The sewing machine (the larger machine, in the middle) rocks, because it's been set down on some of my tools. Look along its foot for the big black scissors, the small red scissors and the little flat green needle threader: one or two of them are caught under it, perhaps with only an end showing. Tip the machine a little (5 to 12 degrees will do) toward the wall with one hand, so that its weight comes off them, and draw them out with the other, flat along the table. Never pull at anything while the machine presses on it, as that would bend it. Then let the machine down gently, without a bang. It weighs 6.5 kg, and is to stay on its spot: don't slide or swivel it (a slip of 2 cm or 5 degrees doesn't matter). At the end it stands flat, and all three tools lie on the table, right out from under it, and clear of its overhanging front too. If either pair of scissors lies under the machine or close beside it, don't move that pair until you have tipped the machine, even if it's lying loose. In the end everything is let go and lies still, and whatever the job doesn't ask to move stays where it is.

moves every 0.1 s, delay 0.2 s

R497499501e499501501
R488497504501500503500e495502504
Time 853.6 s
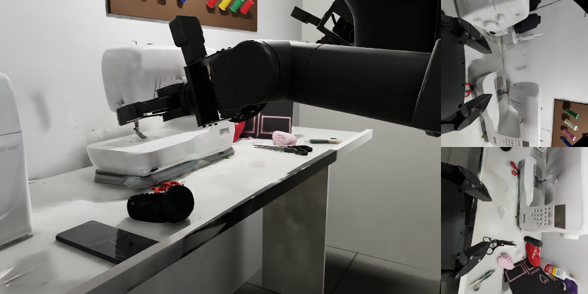C512 R547524508450583524546502589108e650492502 L460523433430527566568498573108e570499335

R475494508503501507500e491504506
R465490511505501510500e486506509
R456485512505500513500e482507513
R450479513506499515500e479506515
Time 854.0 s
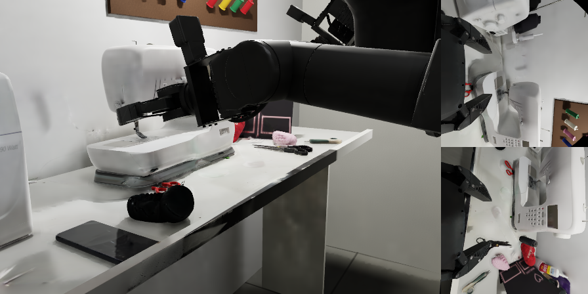C512 R539522510445579528547502588108e647493504 L460523433430527566568498573108e570499335

R448474512508498516500e477505517
R448469510509497516500e476504517
R452466507509496515500e477503516
R457465504509495515500e479501515
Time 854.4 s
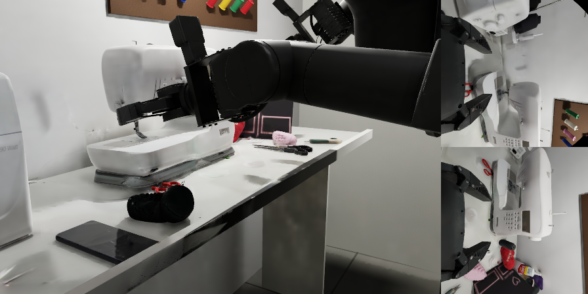C512 R519513516429561534545504589108e640495510 L460523433430527566568498573108e570499335

R465468502509495513500e484499512
R475476500507496509500e487499510
R485485499504498505500e490500507
R494494499e495500503
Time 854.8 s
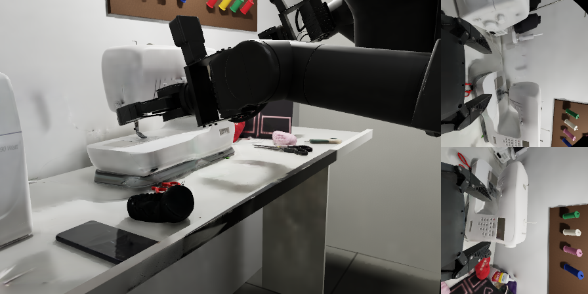C512 R503500517416541536539501592108e632496515 L460523433430527566568498573108e570499335

R498498500
hold
hold
hold
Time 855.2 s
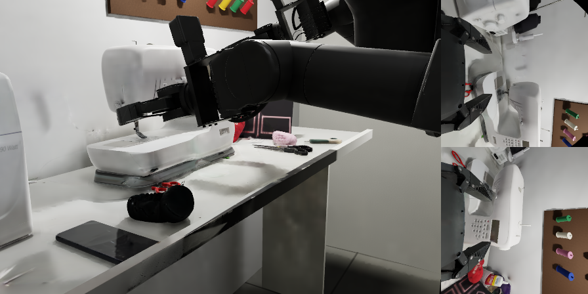C512 R500497517414538535538500592108e630496516 L460523433430527566568498573108e570499335

hold
R496500503500500500460 L502504500497502498460
R493500504500500500460 L503509501493503496460
R491500504500500500460 L502507502493504496460e475500485
R491500504500500500460 L502505502493504496460e471500484
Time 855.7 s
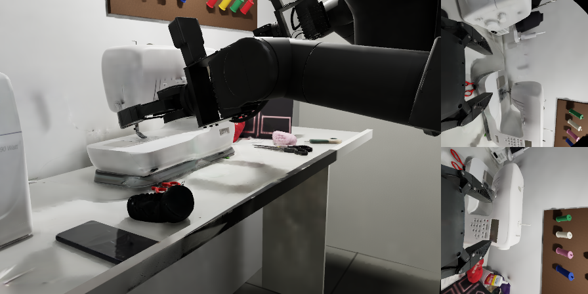C512 R499497518415538536539499592094e629496517 L461525433432531566569499572095e568499334

R491499504500500500460 L502507501492504496475
R491499504500499500460 L502505502493504496486
R491500505500499501460 L501506501493504496495
R491500505500500501468 L501506502493504496500
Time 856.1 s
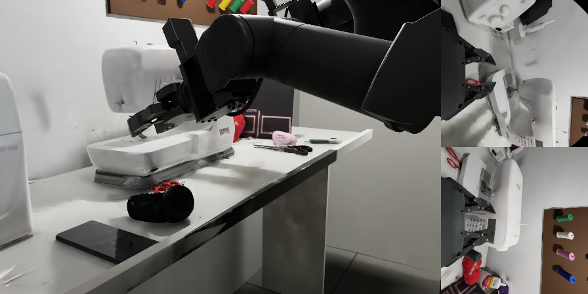C512 R496497520415538536538499592039e625497517 L463530434438544565573501568049e559500331

R494500503499500500481 L501505502493504496500
R495499502 L501504502493504496500e473508504
R495500503 L501505502493504496500e472508505
R495500502 L500505502493504497500
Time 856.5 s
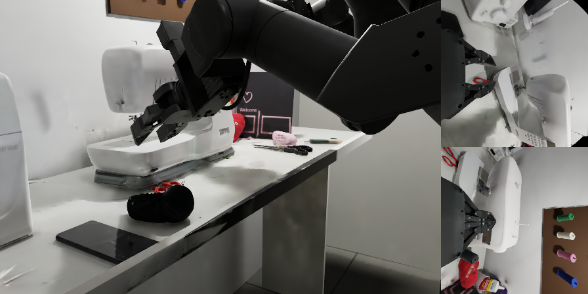C512 R493497521414538535538500592000e623497518 L465534434446556563577502564046e551503332

R496499501 L500505502493504497500
R496498501 L501506503493504496500
R496498501 L502506503493504496500
R496498502 L501507503493504496500
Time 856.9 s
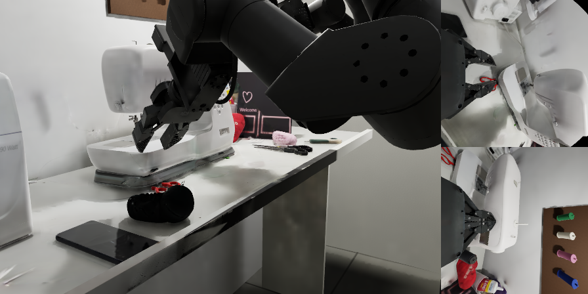C512 R491497522414538535538500592000e621497518 L466538434454566559581503559046e540507335

R494497503 L501507503493504495500e470506516
R493497504 L501507504493504495500e462499508
R492496504 L498506501493503497500
R491496505 L496507499493503497500
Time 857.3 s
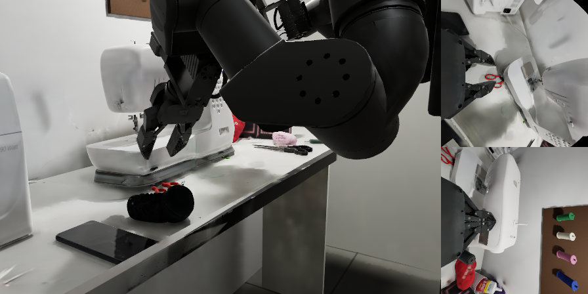C512 R490496523414538535538500592000e619498519 L469542435464576554585502553046e529510341

R493497503 L498506500495502497500e471489496
R494497503 L498505500496502498500
R493497503 L500505500496502498500
R493496504 L501504501496502498500e480492501
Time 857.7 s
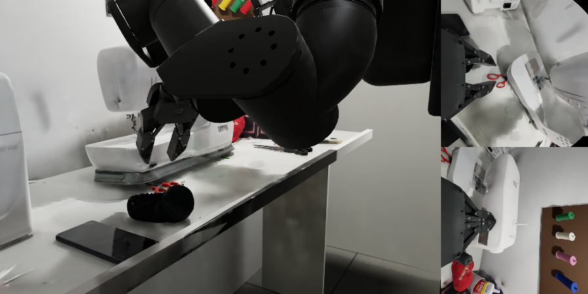C512 R487495524414538535538500592000e616498520 L469544435470582549587503550046e515506341

R494496503 L500505501496502498500e480490498
R494497503 L500505500497502498500
R494497503 L501504500497502498500
R495497503 L501503500497501498500
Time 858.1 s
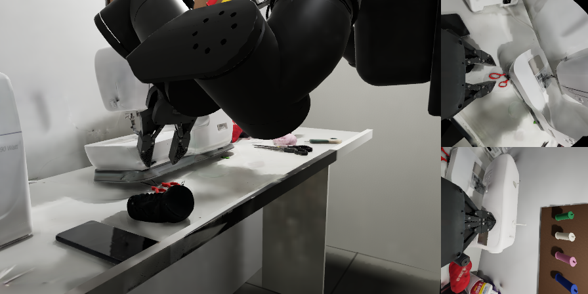C512 R485495525414538535538500593000e614498520 L469546435474585545588502547046e508503341

R495497503 L500503502498501498500e480484493
R495497503 L501503502498501498500e478479488
R495498502 L500504498497502499500
R496498502 L501503500
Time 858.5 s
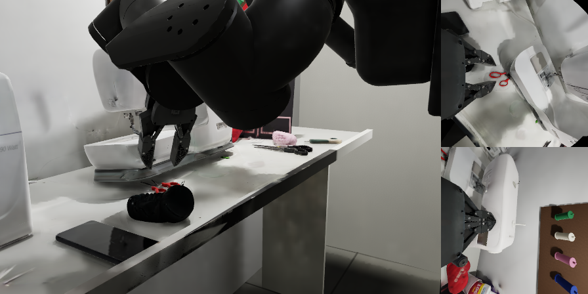C512 R484494526414538535538500593000e612497521 L470547436477587543589501546046e503500341

R497498502 L500502500498501500500e487486495
R497498502 L500502500e483482493
R497498502 L499502498498501499500
R497498502 L501502499
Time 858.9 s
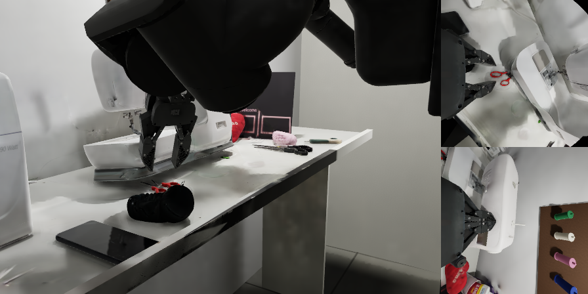C512 R483494527414538535538500593000e611497521 L470548436479589541590501544046e498496339

R496498502 L500502500498500499500
R496498502 L501503500e485484497
R497498502 L501502501499501499500e484481496
R497498502 L500502498497502500500
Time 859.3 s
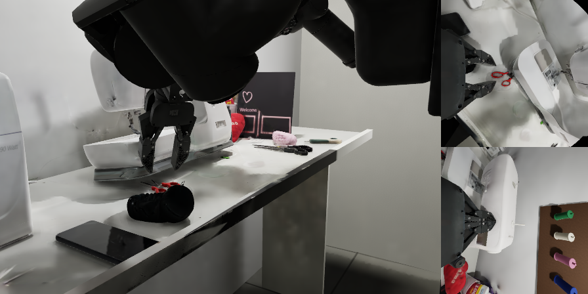C512 R482493527414538535538500593000e610497521 L470549436481590540590500544046e495493339

R497498502
R497498502 L500502501499501499500e492492501
R497498502 L500502500e491489500
R497499502
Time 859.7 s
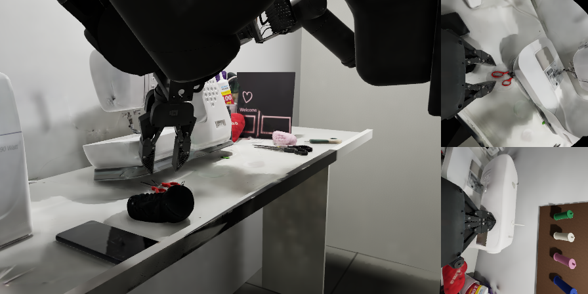C512 R481493528414538535538500593000e609497521 L471550436482591538591500542046e491488339

R498499501
hold
hold
hold
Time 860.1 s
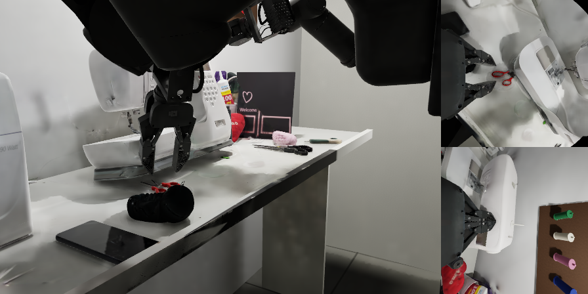C512 R481493528414538535538500593000e608497522 L471550435483591537591500542046e489486339

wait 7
L499509506
L497516510
L499516509
L499513506e496501506
L499511505e495498504
L499508502
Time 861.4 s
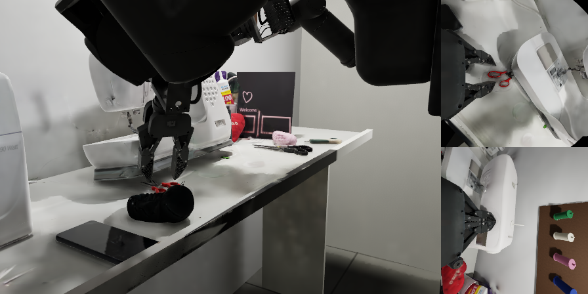C512 R481493528414538535538500593000e608497522 L469556439483591538591500542046e490489341

L500506502
L500506503
L500507502
L500505502
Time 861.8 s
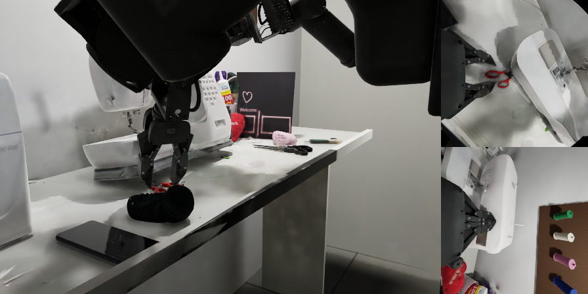C512 R481493528414538535538500593000e608497522 L469559440482591537591500542046e489489342

L501505501
L501506501
L502505500e497498501
L503503500e497497500
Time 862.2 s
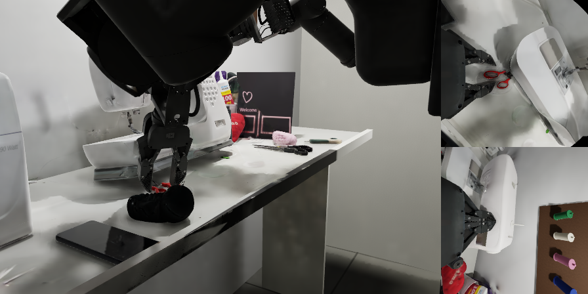C512 R481493528414538535538500593000e608497522 L468561440482591537591501542046e489490343

hold
hold
hold
hold
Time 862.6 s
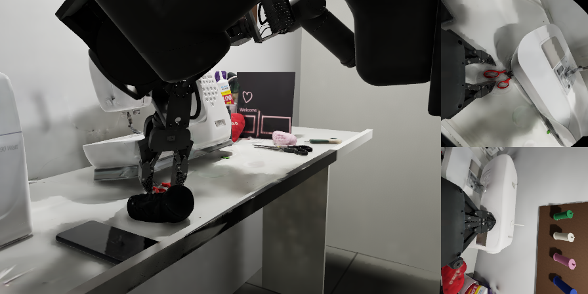C512 R481493528414538535538500593000e608497522 L469562440482591537591500542046e489489343

L500499500499500500460
L500499500499500500460
L500500501500500500465
L501501499500500500476
L500501499500500500476
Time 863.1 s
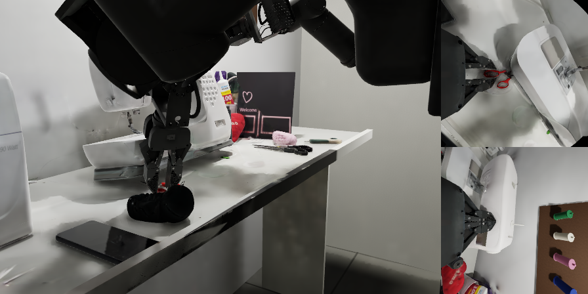C512 R481493528414538535538500593000e608497522 L469562441482591537591500542025e488489343

L501500499500500500476
L504500497
L508501495
L514501493
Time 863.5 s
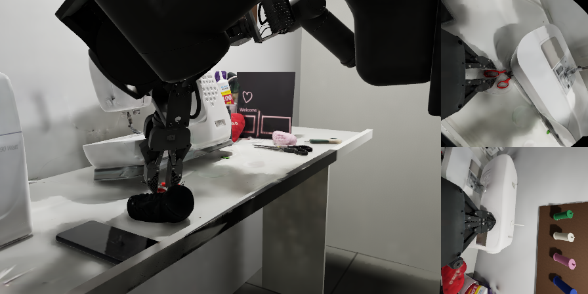C512 R481493528414538535538500593000e608497522 L469562440482591537591501542025e489489342

L519501491
L522500490
L523500490
L524500494
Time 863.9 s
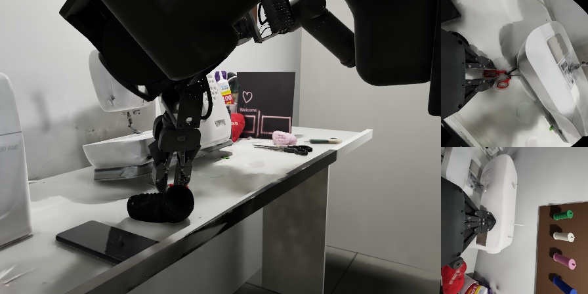C512 R481493528414538535538500593000e608497522 L474562438482591537591501542025e491488339

L524500498
L523500501
L520500503
L516500504
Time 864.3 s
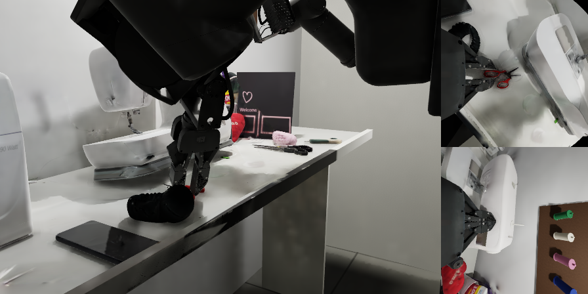C512 R481493528414538535538500593000e608497522 L483562435482591537591501542025e493489336

L510500503
L509500502
L509500501
L510500502
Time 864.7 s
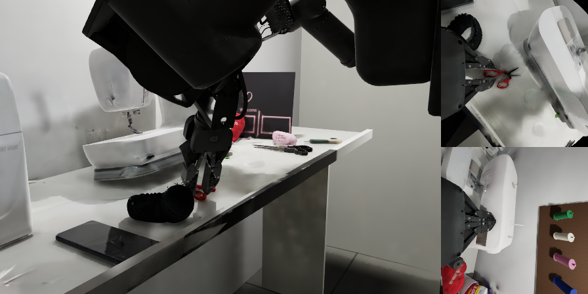C512 R481493528414538535538500593000e608497522 L488562436482591537591501542025e495491337

L509500502
L510500502
L510500502
L507500502
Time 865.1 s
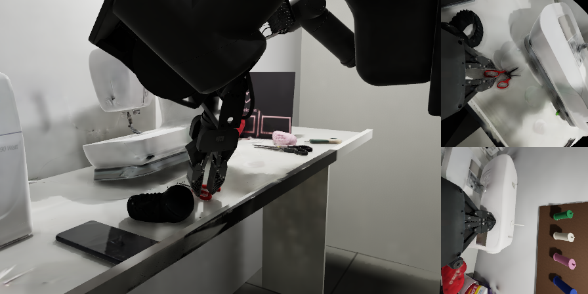C512 R481493528414538535538500593000e608497522 L491562437482591537591501542025e496492337

L504500501
L502500500
hold
hold
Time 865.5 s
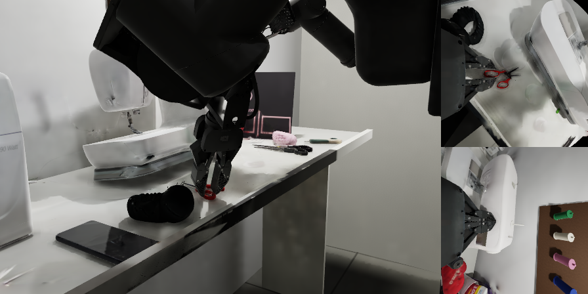C512 R481493528414538535538500593000e608497522 L493562437482591537591501542025e496492337

hold
L501500500500501499519
L501499500500500499519
L499488501500500500517
L499476503500500501507
L500477518504498504500
L504485532508497505500
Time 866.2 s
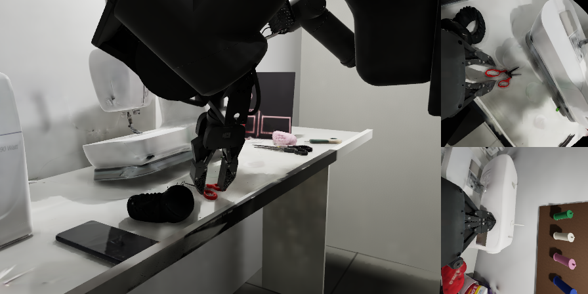C512 R481493528414538535538500593000e608497522 L494559437484592536591500542042e496493338

L509493524506498502500
L509498523506498503500
L509500531508497505500
L515501534509497503500
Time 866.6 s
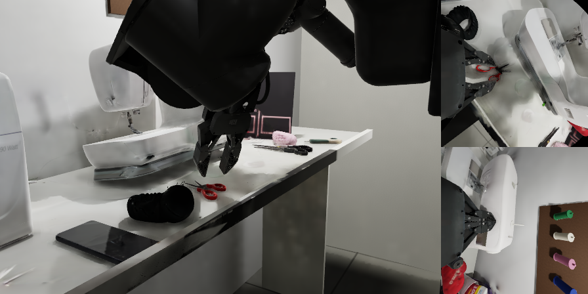C512 R481493528414538535538500593000e608497522 L494554447476587543589502546043e498497342

L514501534508497503500
L513502533508497504500
L513502533508497504500
L514503533507497504500e523518519
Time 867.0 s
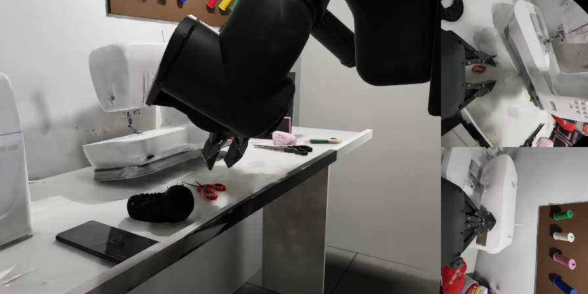C512 R481493528414538535538500593000e608497522 L498554461467579552586503550043e505505349

L513502534508496504500e524517521
L514502533508496503500
L514503533508497504500
L513503534508497505500
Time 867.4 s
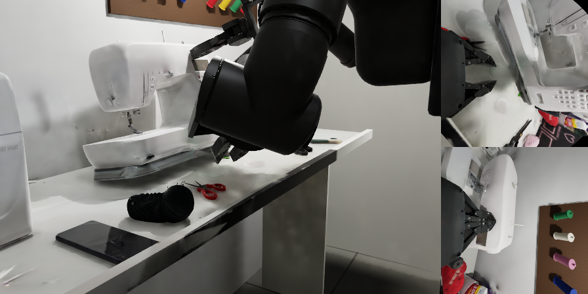C512 R481493528414538535538500593000e608497522 L501554475458569558583503556043e513512357

L513503533507497504500
L512502534507497504500
L510502535508497505500
L510503532507497504500
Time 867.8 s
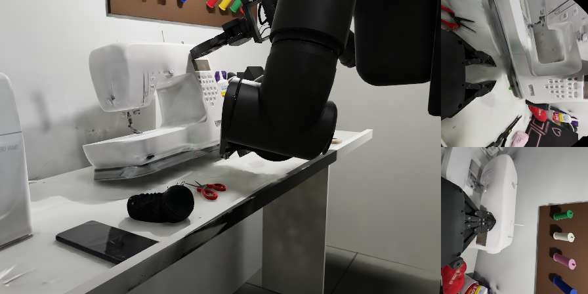C512 R481493528414538535538500593000e608497522 L505554489449558563579503561043e520516366

L507503519504499502500
L505501516503499502500
L503500517504498503500
L505500517504499502500
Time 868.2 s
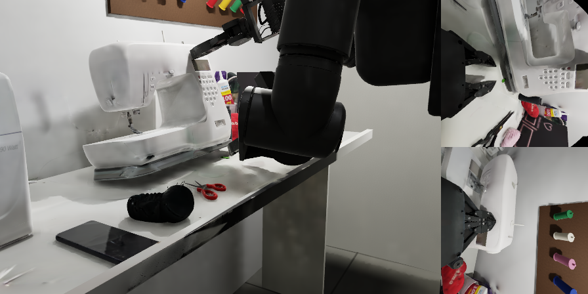C512 R481493528414538535538500593000e608497522 L509555500444550566577501564043e525518374

L503502513503499502500
L502501511502499502500
L502501509501499501500e495499511
L501500508502499501500e493498510
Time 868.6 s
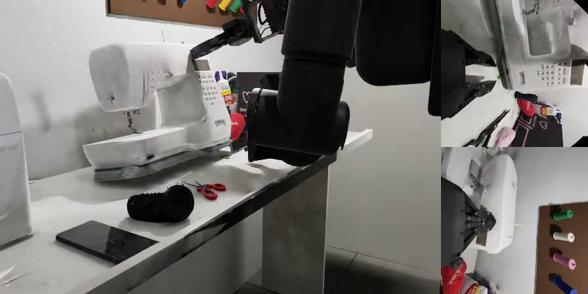C512 R481493528414538535538500593000e608497522 L510555505441544567575500566043e528519379

L501499509
L502500508501500502500
L500499507502499502500
L500500504
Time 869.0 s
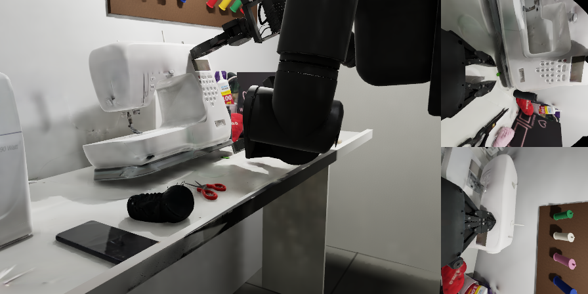C512 R481493528414538535538500593000e608497522 L511555508440542568575500566043e527518383

Le495499503
Le494499502
L498500501
L498501500
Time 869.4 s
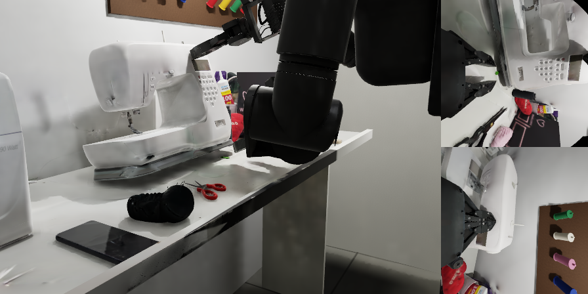C512 R481493528414538535538500593000e608497522 L512555510439541568574500567043e527518384

L498501500
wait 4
L492506507500500500485
L486511513500500500485
L486509512500500500489
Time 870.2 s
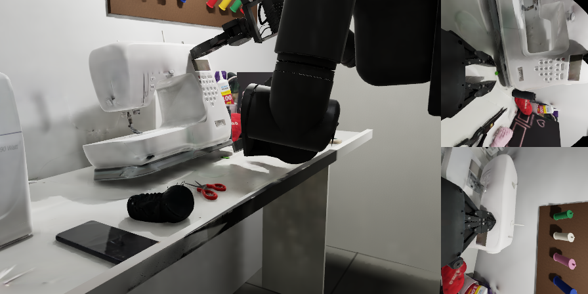C512 R481493528414538535538500593000e608497522 L511555510439541568574500567041e527518385

L490506509
L491506509
L495503506e491497509
L495502505e490496509
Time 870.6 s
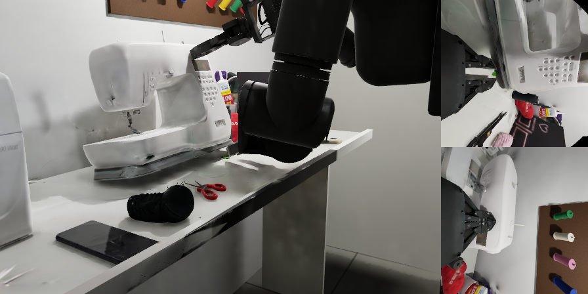C512 R481493528414538535538500593000e608497522 L506559515439541568575500566029e525517389

L496502507
L497503506
L498502505
L496502505
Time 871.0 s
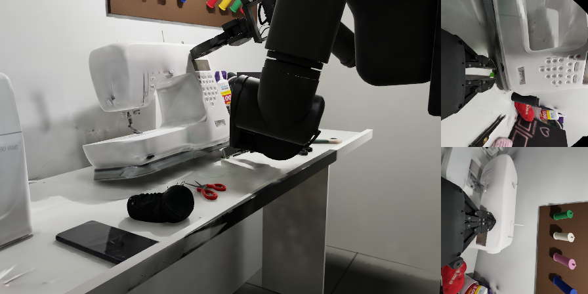C512 R481493528414538535538500593000e608497522 L504561517439541568574500567029e523516392

L496502504e492497508
L497501504e491496508
L497501505
L499501503
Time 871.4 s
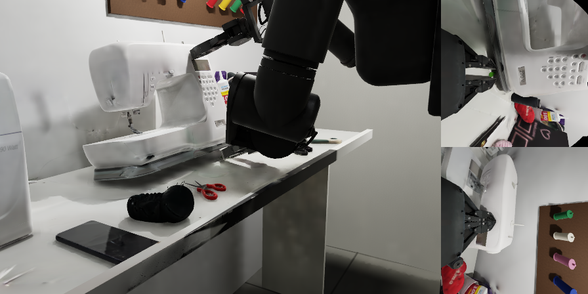C512 R481493528414538535538500593000e608497522 L502562518439541568574499567029e522516394

hold
L502499501
hold
hold
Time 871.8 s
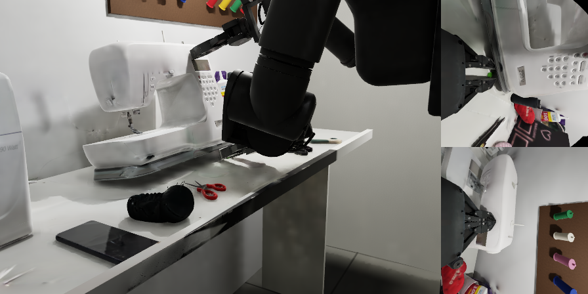C512 R481493528414538535538500593000e608497522 L501562519439541568574500567029e521515395

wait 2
L502501501
L503501502
L502501501
hold
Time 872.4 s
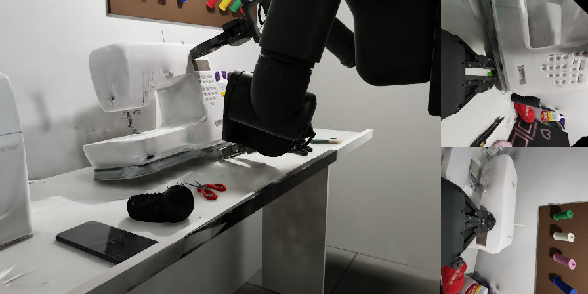C512 R481493528414538535538500593000e608497522 L502562520439541568575500567029e521515395

hold
hold
L500501500500499500471
L500501500500499500472
L500500500500500500482
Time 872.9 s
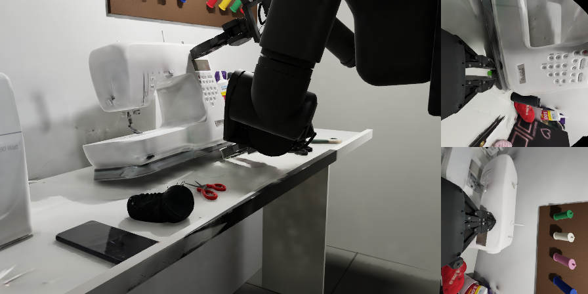C512 R481493528414538535538500593000e608497522 L502562520439540568574500567024e521515396

L499500499500500500485
L500500500500500500485
L500500500500500500485e492497504
L503499497e491497501
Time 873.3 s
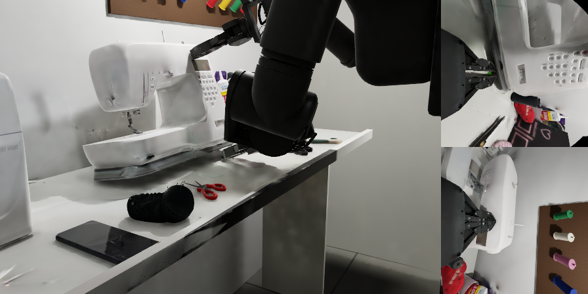C512 R481493528414538535538500593000e608497522 L502562520439540568574500567015e521515396

L505498494
L511499489
L516500485
L518501484
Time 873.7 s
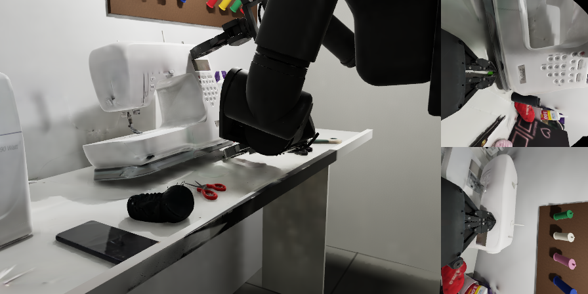C512 R481493528414538535538500593000e608497522 L504562518439540568574500567015e519515395

L518500484
L511500490
L511501492
L511500491
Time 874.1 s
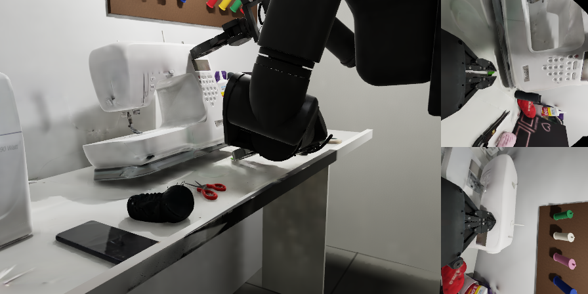C512 R481493528414538535538500593000e608497522 L510562512439540568574500567015e521516390

L513501490
L507500494
L506500495
L506500494
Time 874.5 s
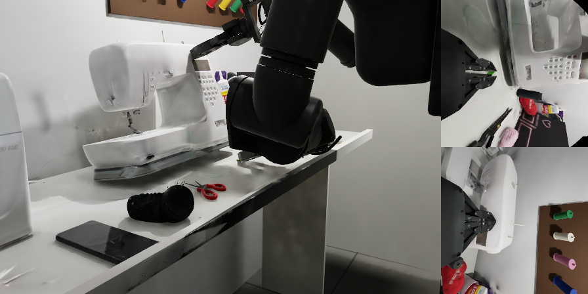C512 R481493528414538535538500593000e608497522 L513562509439540568574500567015e522517388

L508501494
L507500494e496499500
L507500494e496499499
L506499496
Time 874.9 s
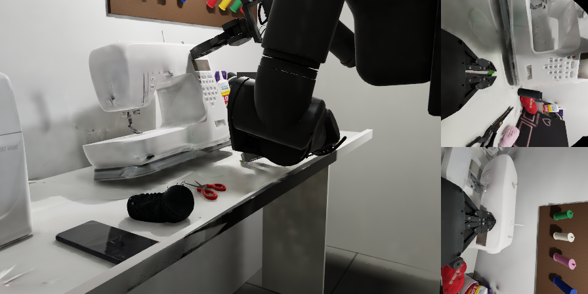C512 R481493528414538535538500593000e608497522 L516562507439540568574500567015e522517387

L503499498
L502500498
hold
hold
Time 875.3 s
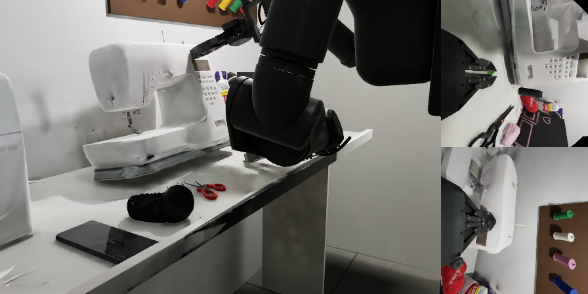C512 R481493528414538535538500593000e609497521 L517562506439540568574500567015e522517387

hold
R503501499 L501500499500500500514
R507502496 L500500500500500500513
R509503495 L500495500500500500511
R510503495 L500491500
R509503496 L500489501
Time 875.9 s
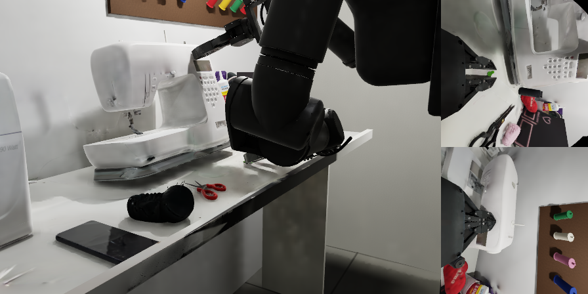C512 R482493527414538535538500593000e610497521 L517562506439540568574500567025e521517386

R508503497 L499489501
R507503497 L498489500
R507503497 L498489499
R507503498 L497489498
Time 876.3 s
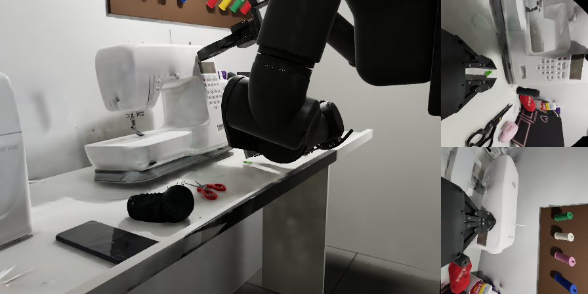C512 R486494525414538535538500593000e614498520 L518558506439540568574500567027e520517386

R507503498 L497489498
R506503498 L496490498
R506503499 L497491497e502501494
R504502500 L497494498e504502494
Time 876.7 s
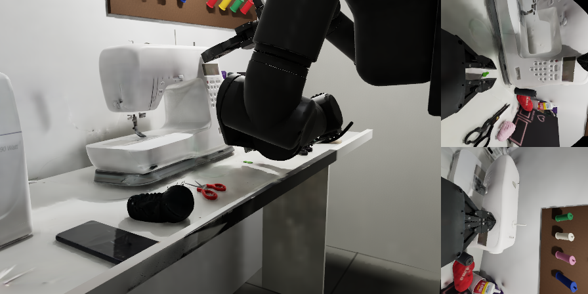C512 R489495523414538535538500593000e618498519 L517553505439540568574500567027e518516385

R502501501 L498496497
R502501501 L498494496
R502501501 L498494497
R502501501 L498495498
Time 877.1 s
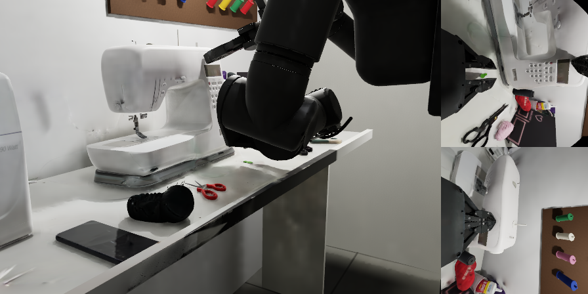C512 R490496522414538535537500593000e620497519 L516551504439540568575500567027e519517383

R502501501 L497495497
R502501501 L497495497
R502501501 L497495498e504501495
R501501502 L497496499e505502495
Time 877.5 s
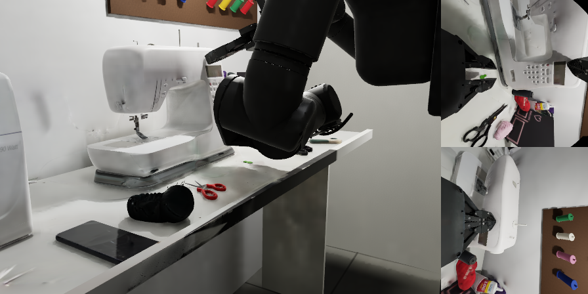C512 R491496521414538535538500593000e621497519 L516549502439540568574500567027e518517382

R501501502 L499498498
R501501502 L499497498
R501501502 L498497498
R501501502 L498498498
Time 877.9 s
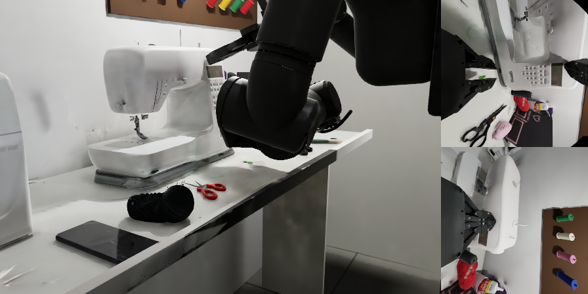C512 R492497521414538535538500593000e621497518 L516547502439540568575500567027e519517381

R501501502 L498498498
R501501502 L499498499
R500500502 L499498499
R500500502 L498498499e506502497
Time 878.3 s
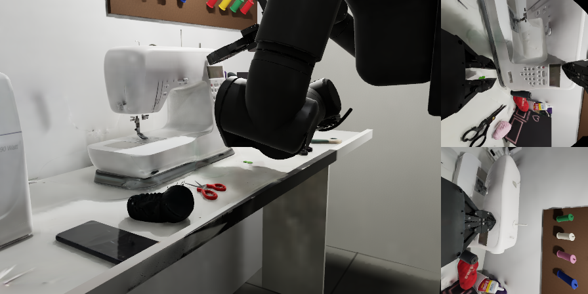C512 R492497521414538535538500593000e622497518 L515546501439540568575500567027e518517380

R501501502 L498498499e506502496
R501501502 L499499498
R501501502 L499498499
R501501501 L499498499
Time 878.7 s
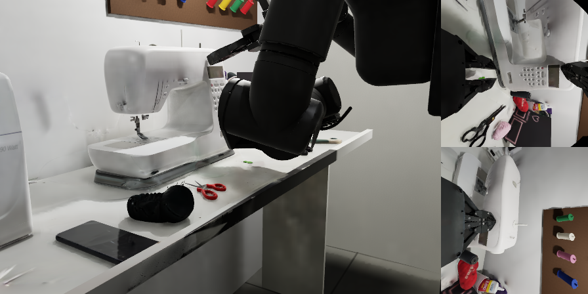C512 R492497521414538535538500593000e622497518 L515545501439540568574500567027e519517379

L499498498
R502501500 L499498498
L498499499
hold
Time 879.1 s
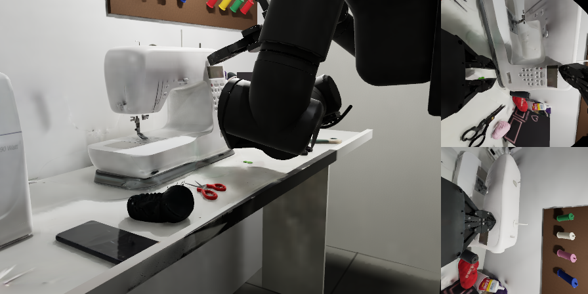C512 R493497521414538535538500592000e623497518 L515544500439540568575500567027e519517378

hold
R500499498
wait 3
R503496498500500500540
R506492496500500500540
R507490495501500500540
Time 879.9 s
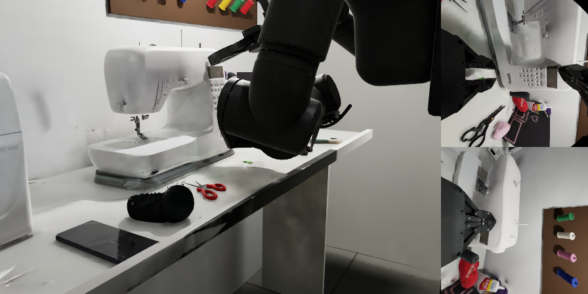C512 R493497521414538535538500593004e623497518 L514544500439540568574500567027e519517378

R507490495501500500533
R507490495500500500521
R507489496500500500511
R507489496
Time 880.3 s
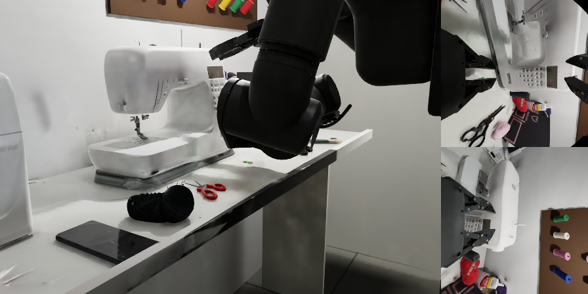C512 R496494519414538535538500593052e624496519 L514544500439540568574500567027e519517378

R506489496
R506489496
R507489496
R504493498
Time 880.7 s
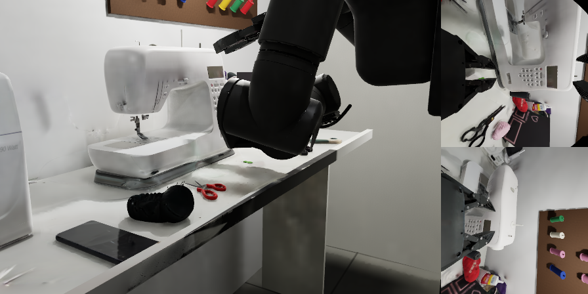C512 R499490517414538535538500593059e624495520 L514544500439540568574500567027e519517378

R501497500
hold
hold
hold
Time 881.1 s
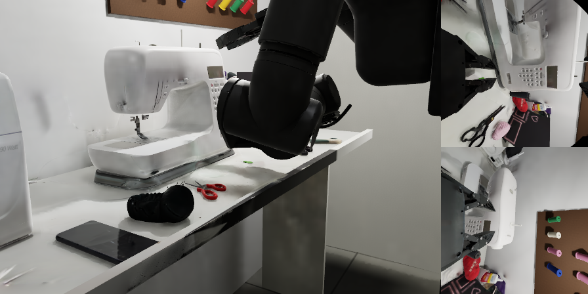C512 R500488516414538535538500593059e624495520 L514544500439540568574500567027e519517378

hold
hold
hold
hold
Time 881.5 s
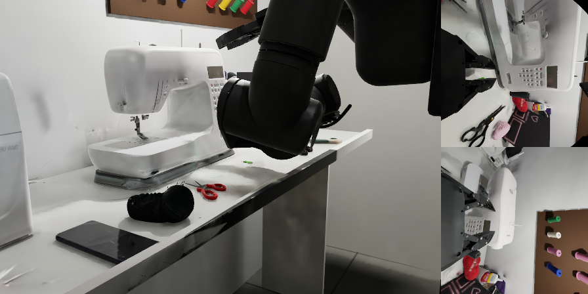C512 R500487516414538535538500593059e624494520 L514544500439540568574500567027e519517378

hold
hold
hold
hold
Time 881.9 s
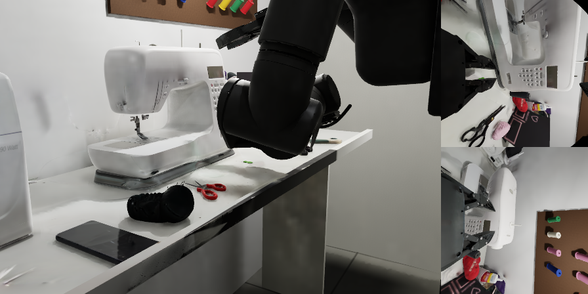C512 R500487516414538535538500593059e624494520 L514544500439540568574500567027e519517378

hold
hold
hold
hold
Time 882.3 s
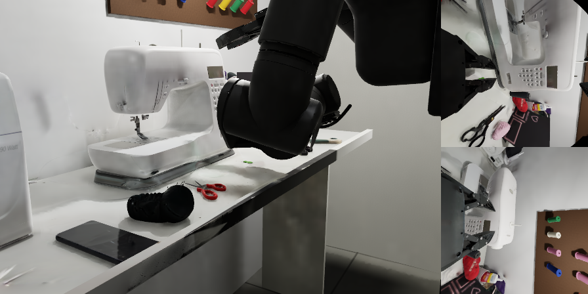C512 R500487516414538535538500593059e624494520 L514544500439540568574500567027e519517378

done
